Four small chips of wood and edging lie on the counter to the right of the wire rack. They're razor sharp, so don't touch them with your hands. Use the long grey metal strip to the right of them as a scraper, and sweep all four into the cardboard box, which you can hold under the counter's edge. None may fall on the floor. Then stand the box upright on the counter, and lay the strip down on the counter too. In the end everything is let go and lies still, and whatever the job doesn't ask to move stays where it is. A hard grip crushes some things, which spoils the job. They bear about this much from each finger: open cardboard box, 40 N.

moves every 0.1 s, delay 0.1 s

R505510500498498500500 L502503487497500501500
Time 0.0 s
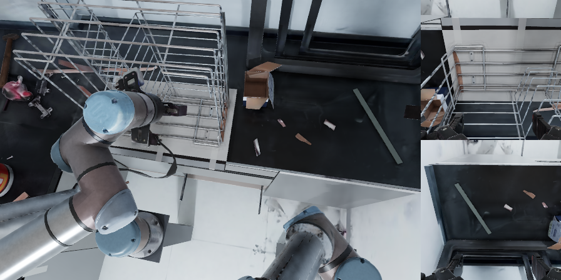C570 R606643310509588547401502517087 L453672336510588547402502518087

R510520500497497500500 L505507475495500501500
R519538501494494500492 L510513452490499503500
R528554501491491500492 L514518434486499503500
R534567502489489500486 L528524423483499504500
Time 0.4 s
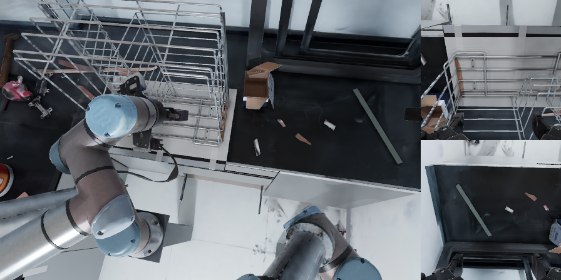C570 R610651310508590543401502512085 L455675327508591540401501517087

R539576502487487499486 L541528417481499505500
R541582502487486499485 L562530430483498504490
R542585501486486499488 L580531443486498503490
R543586501486486499486 L595532458489498503483
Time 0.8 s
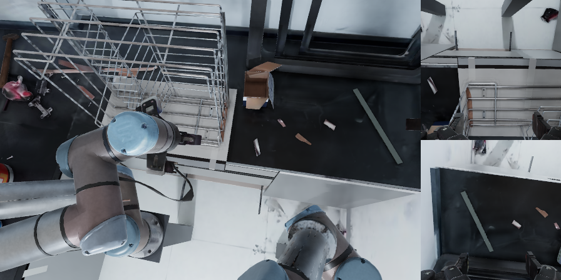C570 R619667311504593535400504502073 L465681311505596528401501516087

R543587501486486500487 L604532469492498502483
R543587501486486500486 L610532477493498501484
R543587501486486500488 L613533483493498501485
R543587501486486500486 L613535496493498501483
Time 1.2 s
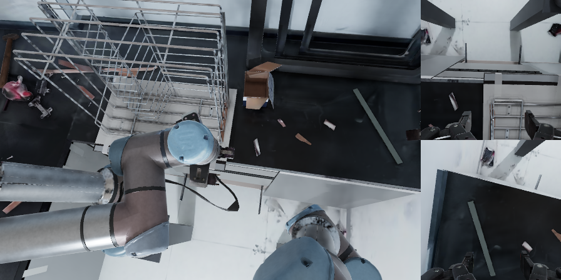C570 R629687312501597525401504490061 L490689304503598521401500514070

R543587500486485499488 L612536507492498501484
R542587500485485499486 L604537528493498501488
R541586500485485499488 L596538547494498501490
R534579500487487500489 L580537569495498500500
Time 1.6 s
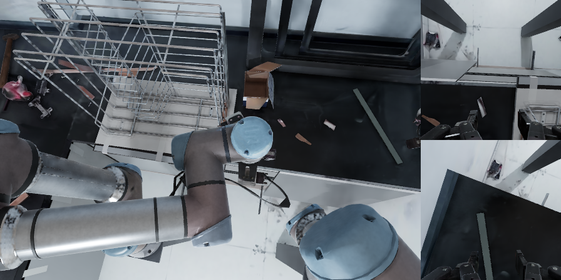C570 R640708312500599513403503478049 L516697306502599515401500513054

R529572500489489500491 L566536585496498500500
R521563500493492500495 L550533598497498500500
R516557500495495500500 L538530607
R510553500497497500500 L529529612498498500500
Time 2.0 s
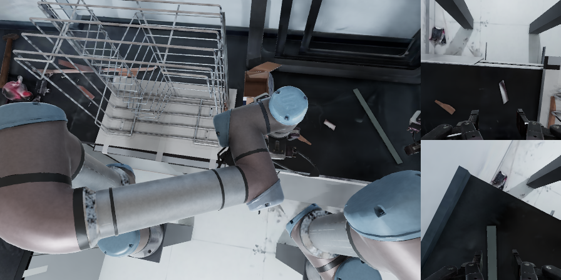C570 R647726312499600504405500469040 L533705330501599512401500511052

R505551500 L524527615
R502548500 L518528614
R501546499 L514529613
R500535499 L507530606
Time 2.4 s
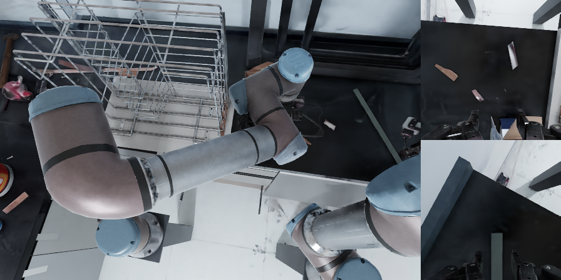C570 R648737312499600503405500468040 L538712357501599511400500510052

R499524499 L503531601
R499514499 L499528585
R499508499 L498524571
R499504499 L498517548
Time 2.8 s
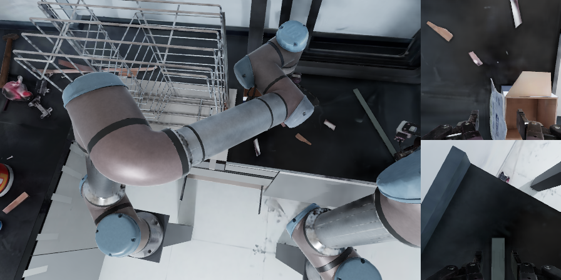C570 R648741312499600503405500468040 L539718376501599511400500510052

R499502499 L498511530
L499507517
L499504508
L500503504
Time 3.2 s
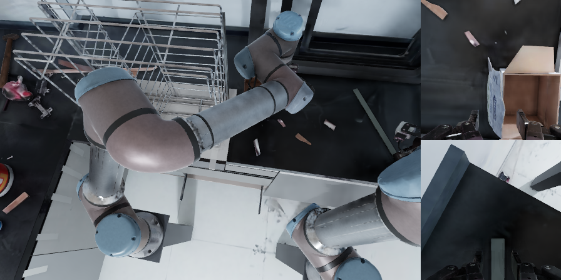C570 R648742312499600503405500468040 L538720383501599511400500510052

L500502502
hold
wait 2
R500503499 L499510502
R500507499 L497519504
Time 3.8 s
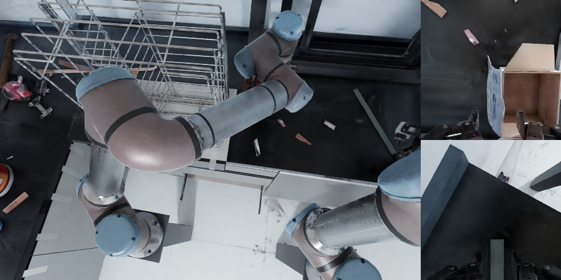C570 R648742312499600503405500468040 L538721384501599511400500510052

R500510498 L497526505
R500513497 L496532504
R500511498 L497533504
R501508498 L498533503
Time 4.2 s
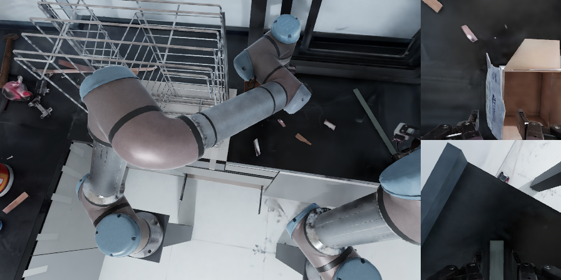C570 R648744311499600503405500468040 L538727385501599511400500510052

R501505499 L498525502
R501503499 L499517501
L499510500
L499505500
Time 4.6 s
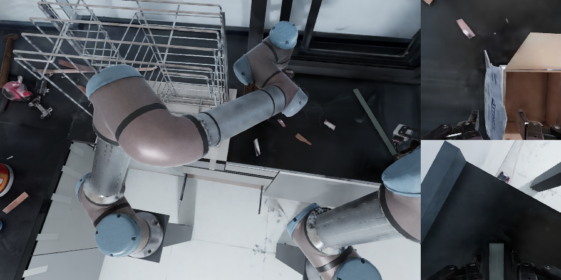C570 R648745311499600503405500468040 L538732385501599511400500510052

L499503500
L499502499
hold
hold
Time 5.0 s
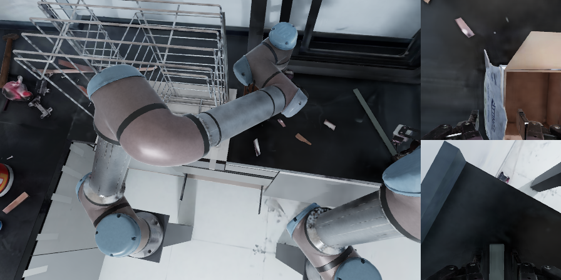C570 R648745311499600503405500468040 L538733385501599511400500510052

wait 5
R500500501
R500501501
R500502501
R500503501
R500503501
R500503500
R500503500
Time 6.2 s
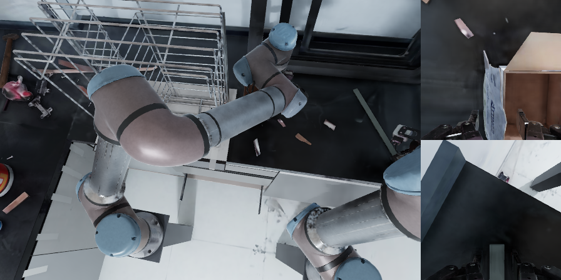C570 R648746311499600503405500468040 L538733385501599511400500510052

R500504500
R500504500
R500504500
R500504500
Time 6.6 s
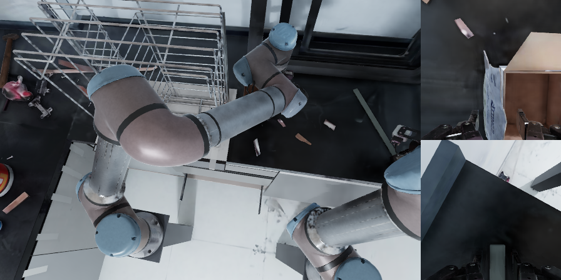C570 R648747311499600503405500468040 L538733385501599511400500510052

R500504500
R499504499
R499504499
R499505499
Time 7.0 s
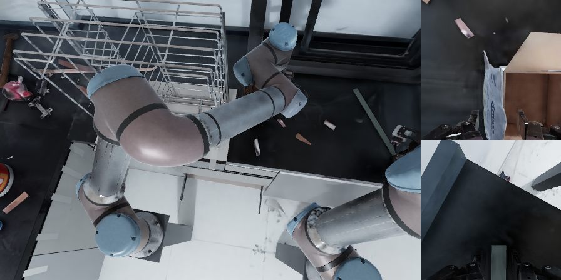C570 R648747311499600503405500468040 L538733385501599511400500510052

R500500500
hold
R500499500
R499498500
R500497500
R500496500
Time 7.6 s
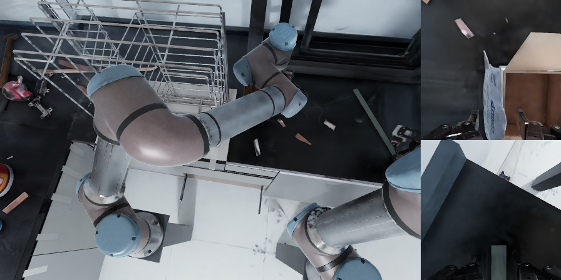C570 R648747311499600503405500468040 L538733385501599511400500510052

R501495501
R501496501
R502496501
R501498500
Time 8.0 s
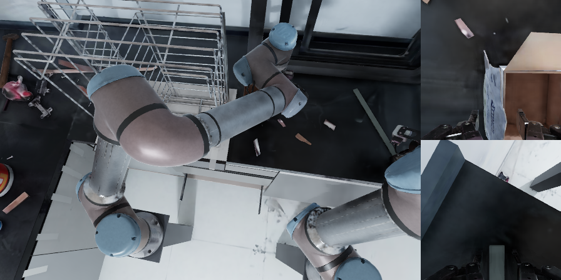C570 R648747311499600503405500468040 L538733385501599511400500510052

R500499500
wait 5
L500501501499500500460
L500502501498501501460
R501500500500500500460 L500503501498501501460
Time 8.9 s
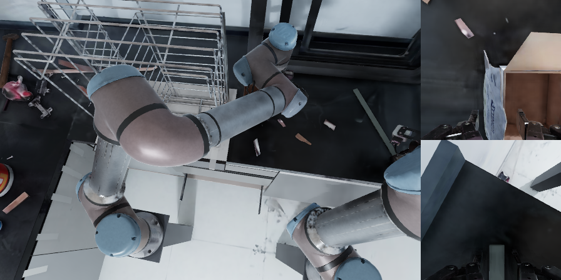C570 R648746311499600503405500468040 L538733385501599511400500510044

R501500500500500500460 L499503501
R501500500500500500460 L499503501499500501463
L499503500500500500479
R500500500500500500471 L499502500500500500486
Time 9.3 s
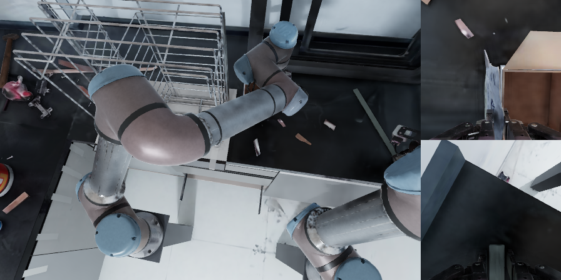C570 R648746311499600503405500468019 L538733385501600510401500510013

R500500500500500500481 L499502500500500500486
R500500500500500500481 L499502500500500500486
R500500500500500500481 L499502500
L499502500
L499502500
L499502500
L499502500
L500493498
L502483496
L504475494
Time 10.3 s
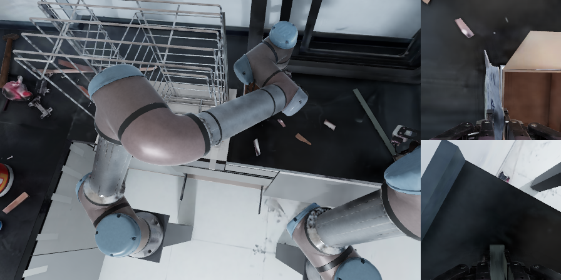C570 R648746311499600503405500468019 L538732385501600510401500510013

L506467493
L507472495
L505480496
L504487498
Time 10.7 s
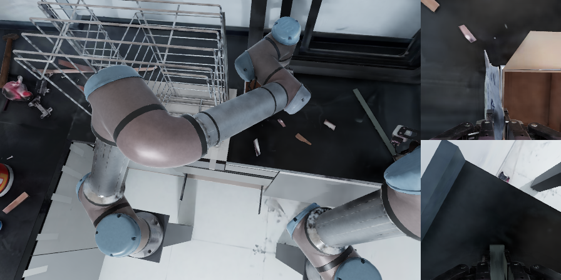C570 R648746311499600503405500468019 L538727384500600509401499510013

L503492499
L502494499
L502495500
L502496500
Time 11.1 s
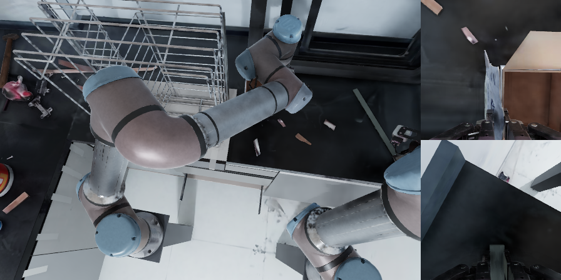C570 R648746311499600503405500468019 L539725384501600510401500510013

L502496500
L502496500
L501496500
L501497500
L501497500
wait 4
R492500498500502499490 L502499487500503500490
R483499496500503498490 L505499474500506500490
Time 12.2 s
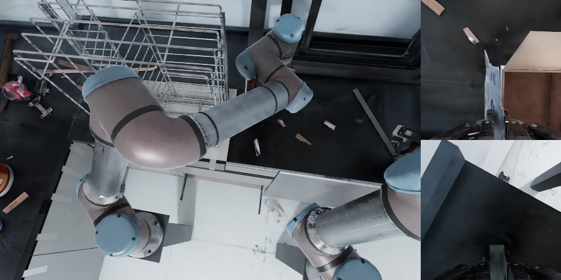C570 R648746311499600503405500468019 L539725384501600510401500511013

R466499492499505498490 L508499450499512500490
R453499489499506499490 L511499431499516499490
R442500486499508499490 L510499411498523499490
R435500484498509499490 L508499398498528499490
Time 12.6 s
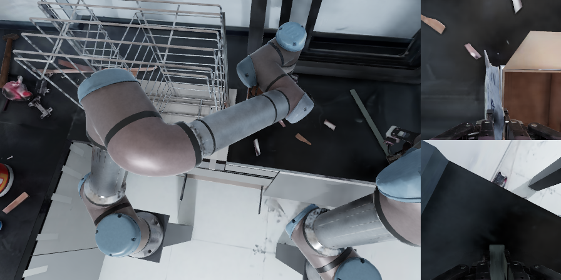C570 R639746309500600503404501472019 L542724371502600509402500520013

R431500484499509499490 L499499389498537498490
R429501484499509500490 L491499385498544498490
R428501484499509500490 L482500384497550498490
R427501485499509500490 L475500383497553498490
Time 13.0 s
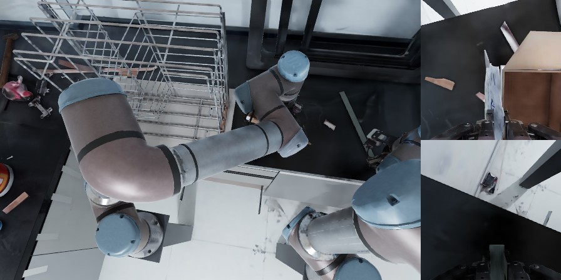C570 R621746305501600502402501481019 L541723341506600506416502554013

R427501485499509500490 L467501385497555498490
R427500486499508500490 L462502387497556498490
R427500487499508500490 L454504393497555498490
R427500489499508500490 L448505398497554498490
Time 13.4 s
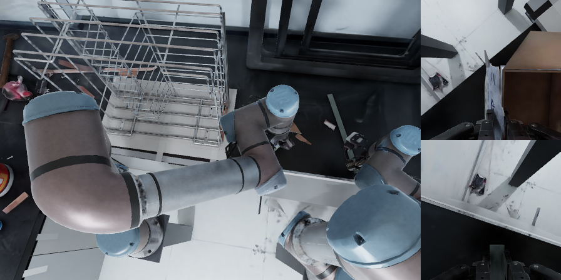C570 R606746303501600501401501487019 L534723317509600500444505583013

R427501491499507500490 L441506403497553497490
R428501493499507500490 L435507407497552497490
R428501497499506500490 L433511412497551497490
R428501500499505500490 L432515417497550498490
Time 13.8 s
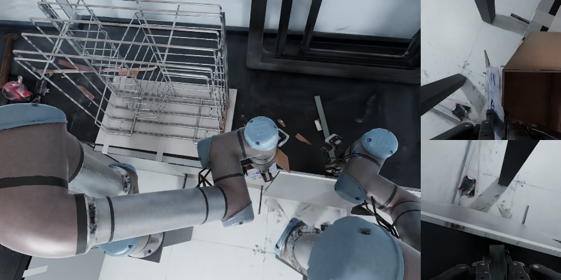C570 R586746301501600500400501493019 L518724292510599493490508599013

R428501502499504500490 L436526428498538499490
R428501504499504500490 L441535439499526499490
R428501505499504500490 L446546450499515500490
R429500506500505500490 L451553457500507500490
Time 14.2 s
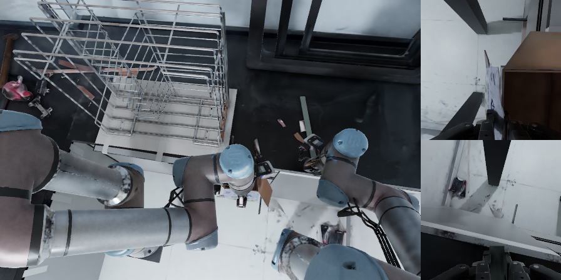C570 R571746302501600499400501496019 L505730277509599489515509598013

R428499506500506500490 L458551466500503500490
R428499505500507500490 L464547472
R427499504500508500490 L474534481
R426500503499508500490 L482523488
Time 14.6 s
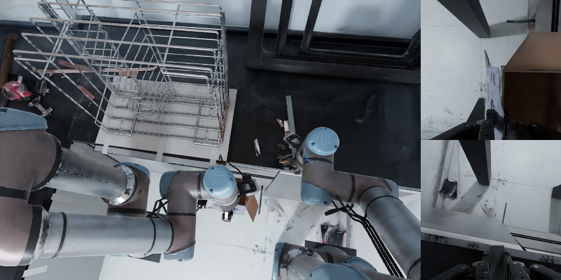C570 R552746303501600499400501502019 L495742269509599489518509598013

R427500503499508500490 L489513494
R428500502499508500490 L494507497
R436500501499506500490 L496504499
R444500501500505500490 L498503500
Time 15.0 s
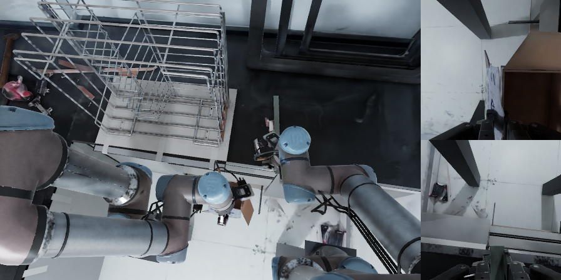C570 R535746304501600498400501508019 L493744268509599489518509598013

R465500500500500500490 L498502500
R483500500500496500490 L498502500
R510500500500491500490 L509505503
R532499500500487500490 L519509506
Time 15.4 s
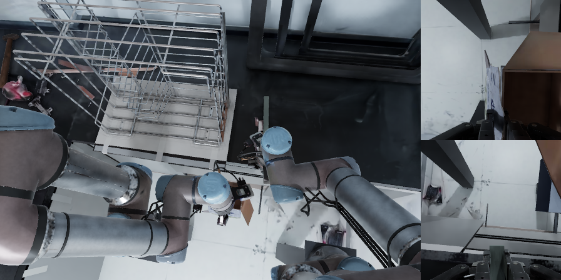C570 R529746304501600498400501508019 L493745268509599489518509598013

R553499505500480500490 L532513509
R569500508499474500490 L540516511
R580500523499463500490 L545518513
R588500536499454500490 L548519513
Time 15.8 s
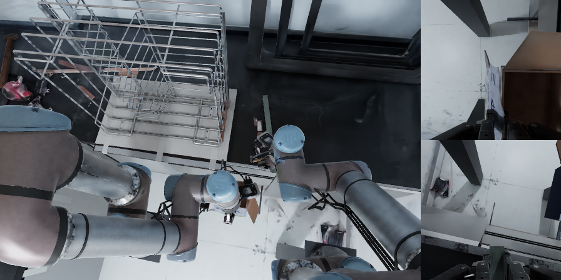C570 R545746306501600498401501485019 L503748270509599489518509598013

R588500552499445500490 L544517515
R587500565499439500490 L540516515
R579500572500437499490 L532512517
R572500574500437499490 L525509518
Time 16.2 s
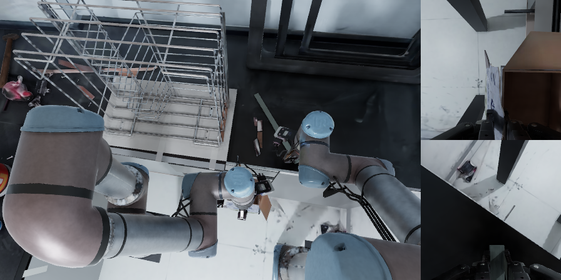C570 R565746320502600498419501441019 L513751274509599489518509598013

R562500566500441499490 L518506520
R554500558500445499490 L513504521
R543500542500452499490 L508503516
R534500529499458499490 L504502511
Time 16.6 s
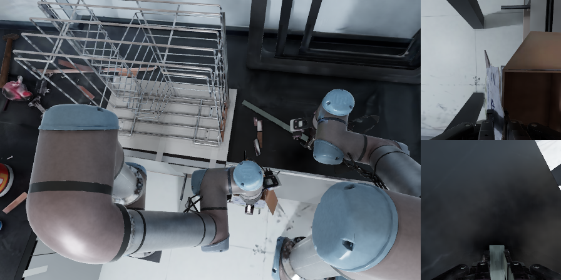C570 R578746334503600500454501411019 L517752278509599489518509598013

R522500511499466499490 L502502506
R512500497500473499490 L500502503
R504500484500480500490 L500502502
R499500475500486500490 L499502501
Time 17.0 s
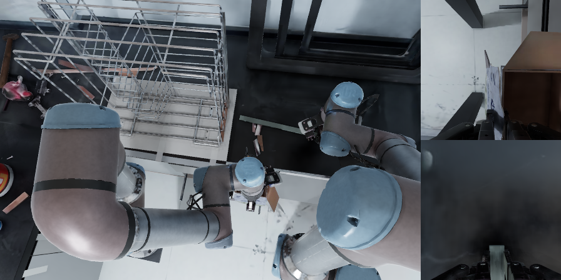C570 R582746335504600500476501403019 L517752279509599489518509598013

R496500473500490500490 L499502501
R496500474500494500490 L499502500
R497500481500496500490
R498500488
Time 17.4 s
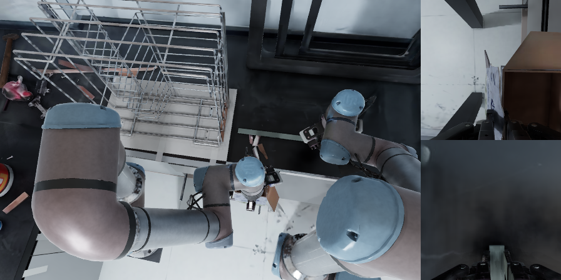C570 R581746329504600501484501401019 L517752279509599489518509598013

R499500493
R499500496
R499500498
hold
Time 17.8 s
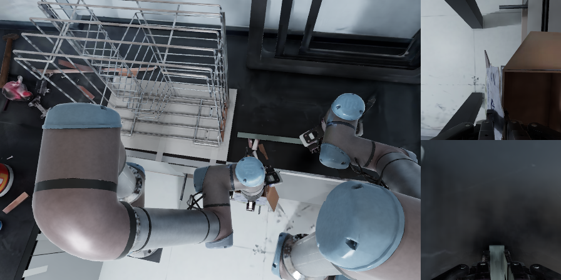C570 R581746327504600501485501401019 L517752279508599489518509598013

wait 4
L504500504
L509500507
R502500504500496499490 L514500510
R503501508500491499490 L517499512500499500490
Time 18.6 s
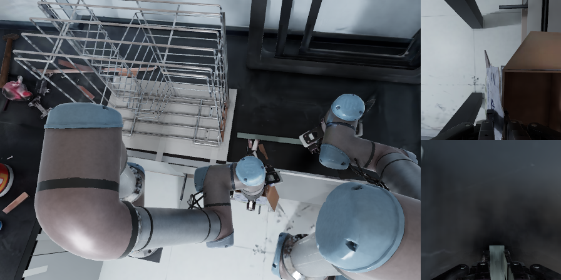C570 R580746327504600501485501401019 L519753280508599489518509598013

R504501508500488499490 L514499510
R505500508500486498490 L510499507
R504500502500487498490 L506500504
R504499496500489498490 L503500502
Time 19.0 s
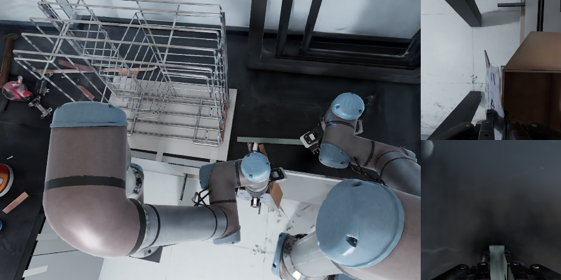C570 R581746329505600501496501400019 L521753282508599489517509598013

R503499487500492499490
R502500478500495499490
R503500472
R502500468
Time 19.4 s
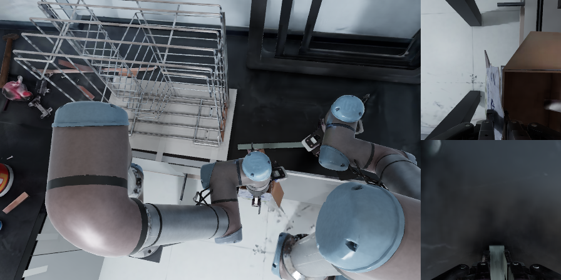C570 R582746324506600501501501400019 L522753283508599489517509598013

R502500467
R502500466
R502500466
R502500466
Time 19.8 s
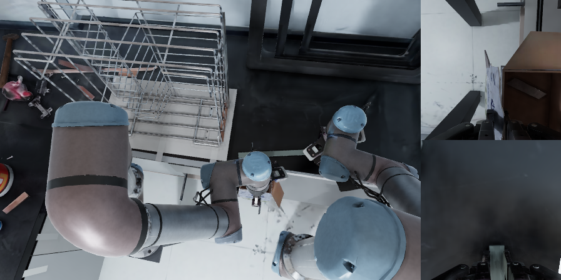C570 R582746316506600502502501400019 L522753283508599489517509598013

R502500469
R502500473
R502500481
R501500487
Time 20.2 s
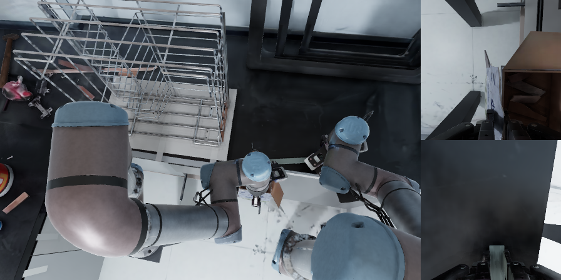C570 R582746310506600502502501400019 L521753283508599489517509598013

R501500493
R501500496
R501500498
hold
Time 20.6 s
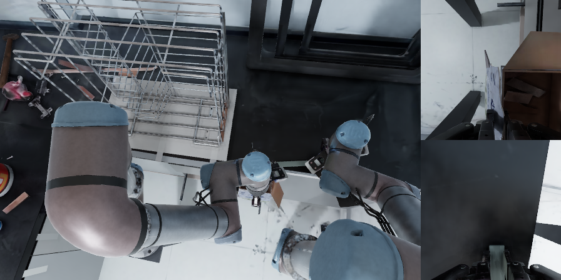C570 R582746309506600502502501400019 L521753283508599489517509598013

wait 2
R507493507499509500490 L499492492
R514486515498517500490 L498484484
R520485515498529500490 L499466483
R524486514499539500490 L500451486501500500490
R527490507499547500490 L502437491502501500490
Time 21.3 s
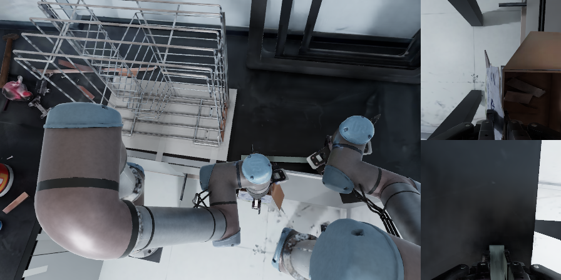C570 R585744311506600499486500401019 L521748279508599489517509598013

R529494502500551500490 L504427495
R530496498500554500490 L506426505503501500490
R531498496500555500490 L508427515
R532498495500555500490 L511446534
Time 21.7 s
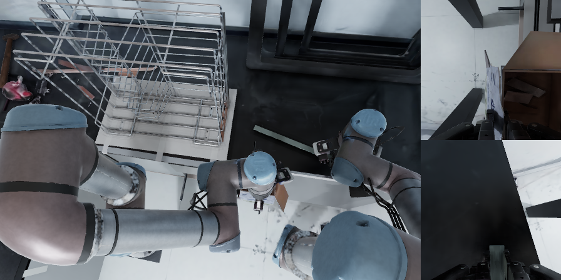C570 R593742311505600496441500419019 L523729280509599491517507598013

R532499495500555500490 L514465552
R532499495500556500490 L516482566
R532499495500556500490 L517494574
R530499495500554500490 L517502577
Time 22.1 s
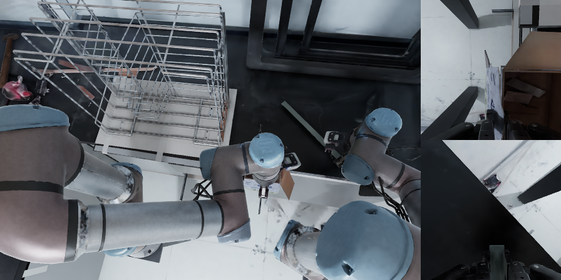C570 R600742309503600495414500449019 L526722291509599492517506598013

R529500496500553500490 L517505578
R524502497500544500490 L514508568
R520504498500536500490 L512511558
R514509499500524500490 L508516541
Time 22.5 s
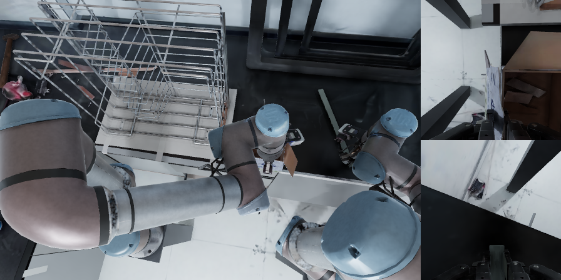C570 R606743308501600494401500488019 L530723309509599492517506598013

R510514500500514500490 L505519528
R506512501500508500490 L503523517
R503510501500504500490 L502525510
R501507500 L501520505
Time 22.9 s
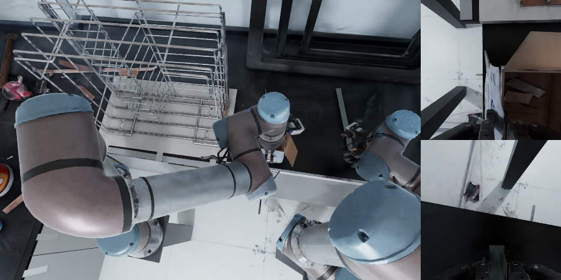C570 R608745308500600494400500500019 L532728315509599492517506598013

R500504500 L500515502
R500502500 L499509501
L499505500
L499503500
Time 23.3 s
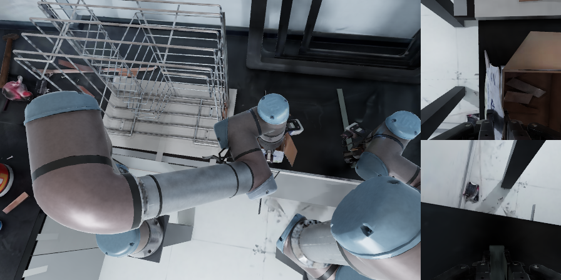C570 R609746308500600494400500501019 L532731316509599492517506598013

L499503500
L499502500
L499502500
L499502500
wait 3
R500500500500500500521 L499501500500500500539
R500500500500500500521 L499502500500500500539
R500499500500500500521 L499502500500500500539
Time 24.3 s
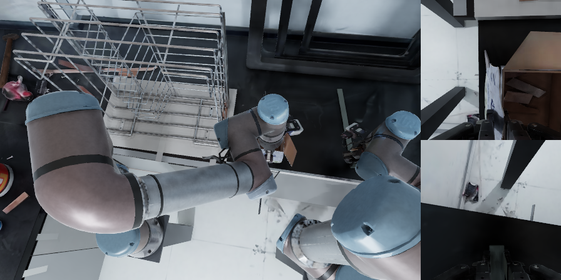C570 R608746308500600494400500501021 L532731316509599492518506598019

R500499500500500500521 L500502500500500500539
R500489500500500500517 L499488501500500500527
R500479501 L498474502500500500511
R501463501 L496454501
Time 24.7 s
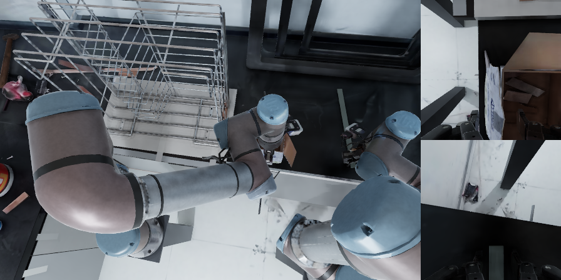C570 R608745307499600493400499501040 L531731316508599492517506598052

R501450502 L496437499
R501438502502500499522 L497426490500500499524
R501430502504500499522 L498420481500500499524
R501427502505500499539 L499427476500500499535
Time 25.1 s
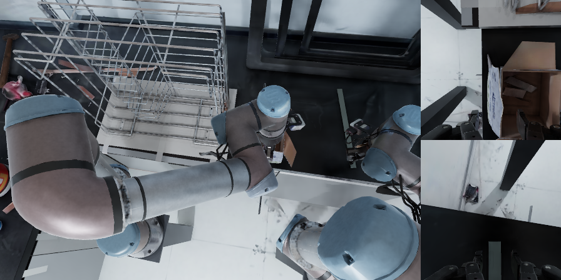C570 R608734307499600494400500501040 L531716315509599492518506598052

R501427501506500499539 L500435475500500500535
R501436501505500500537 L500454481500500500520
R501445501505500500525 L500470487500500500511
R501461501503500500515 L500483493
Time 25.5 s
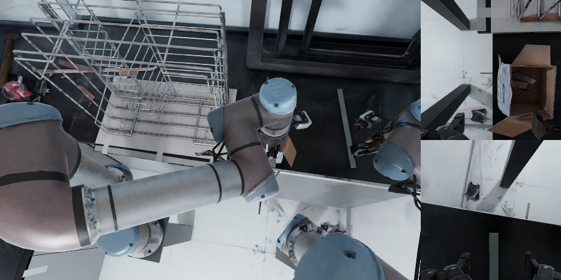C570 R608716308500600498400500501082 L530702309509599492518507598087

R501475501502500500508 L500491496
R501485501 L500494498
R501492501 L500496499
R501495501 L501497499
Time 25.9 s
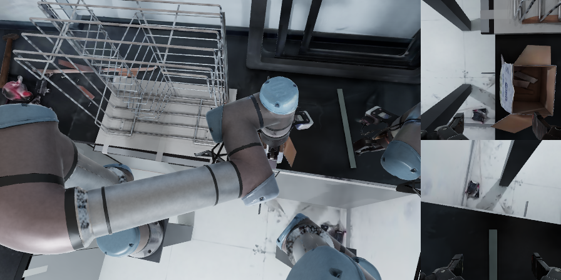C570 R608712308499600499400499501087 L530701309509599492518507598087

R501496501 L501497500
R502497501 L501498500
R502497502 L501498500
R502498502 L501498500
R501498502 L501498500
R501498501 L501498500
R501498501
R501498501
R501498501
R501498501
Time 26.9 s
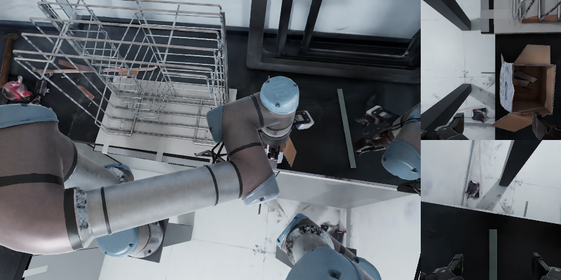C570 R608711308500600500400500501087 L531700309509599492518506598087

R501498501
R501498501
hold
hold
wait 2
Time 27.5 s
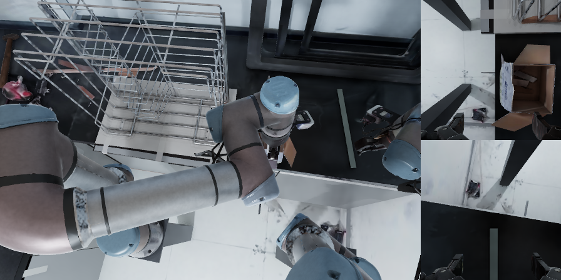C570 R608711308500600500400500501087 L531700309509599492518506598087

hold
hold
hold
hold
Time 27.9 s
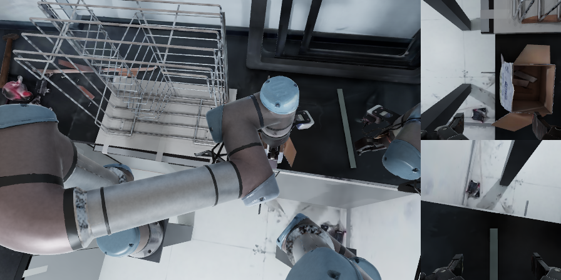C570 R608711308500600500400500501087 L531700309509599492518506598087

hold
hold
hold
hold
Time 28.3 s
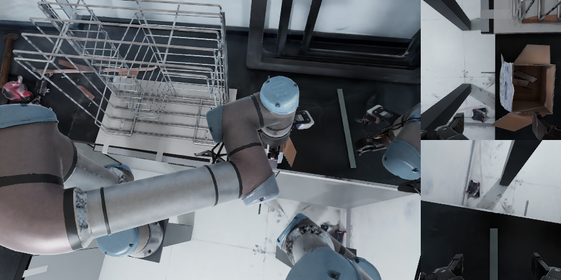C570 R608711308500600500400500501087 L531700309509599492518506598087

hold
hold
hold
hold
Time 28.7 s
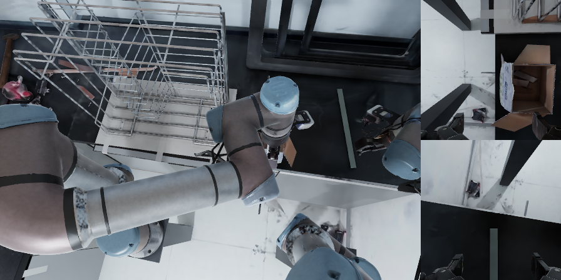C570 R608711308500600500400500501087 L531700309509599492518506598087

done
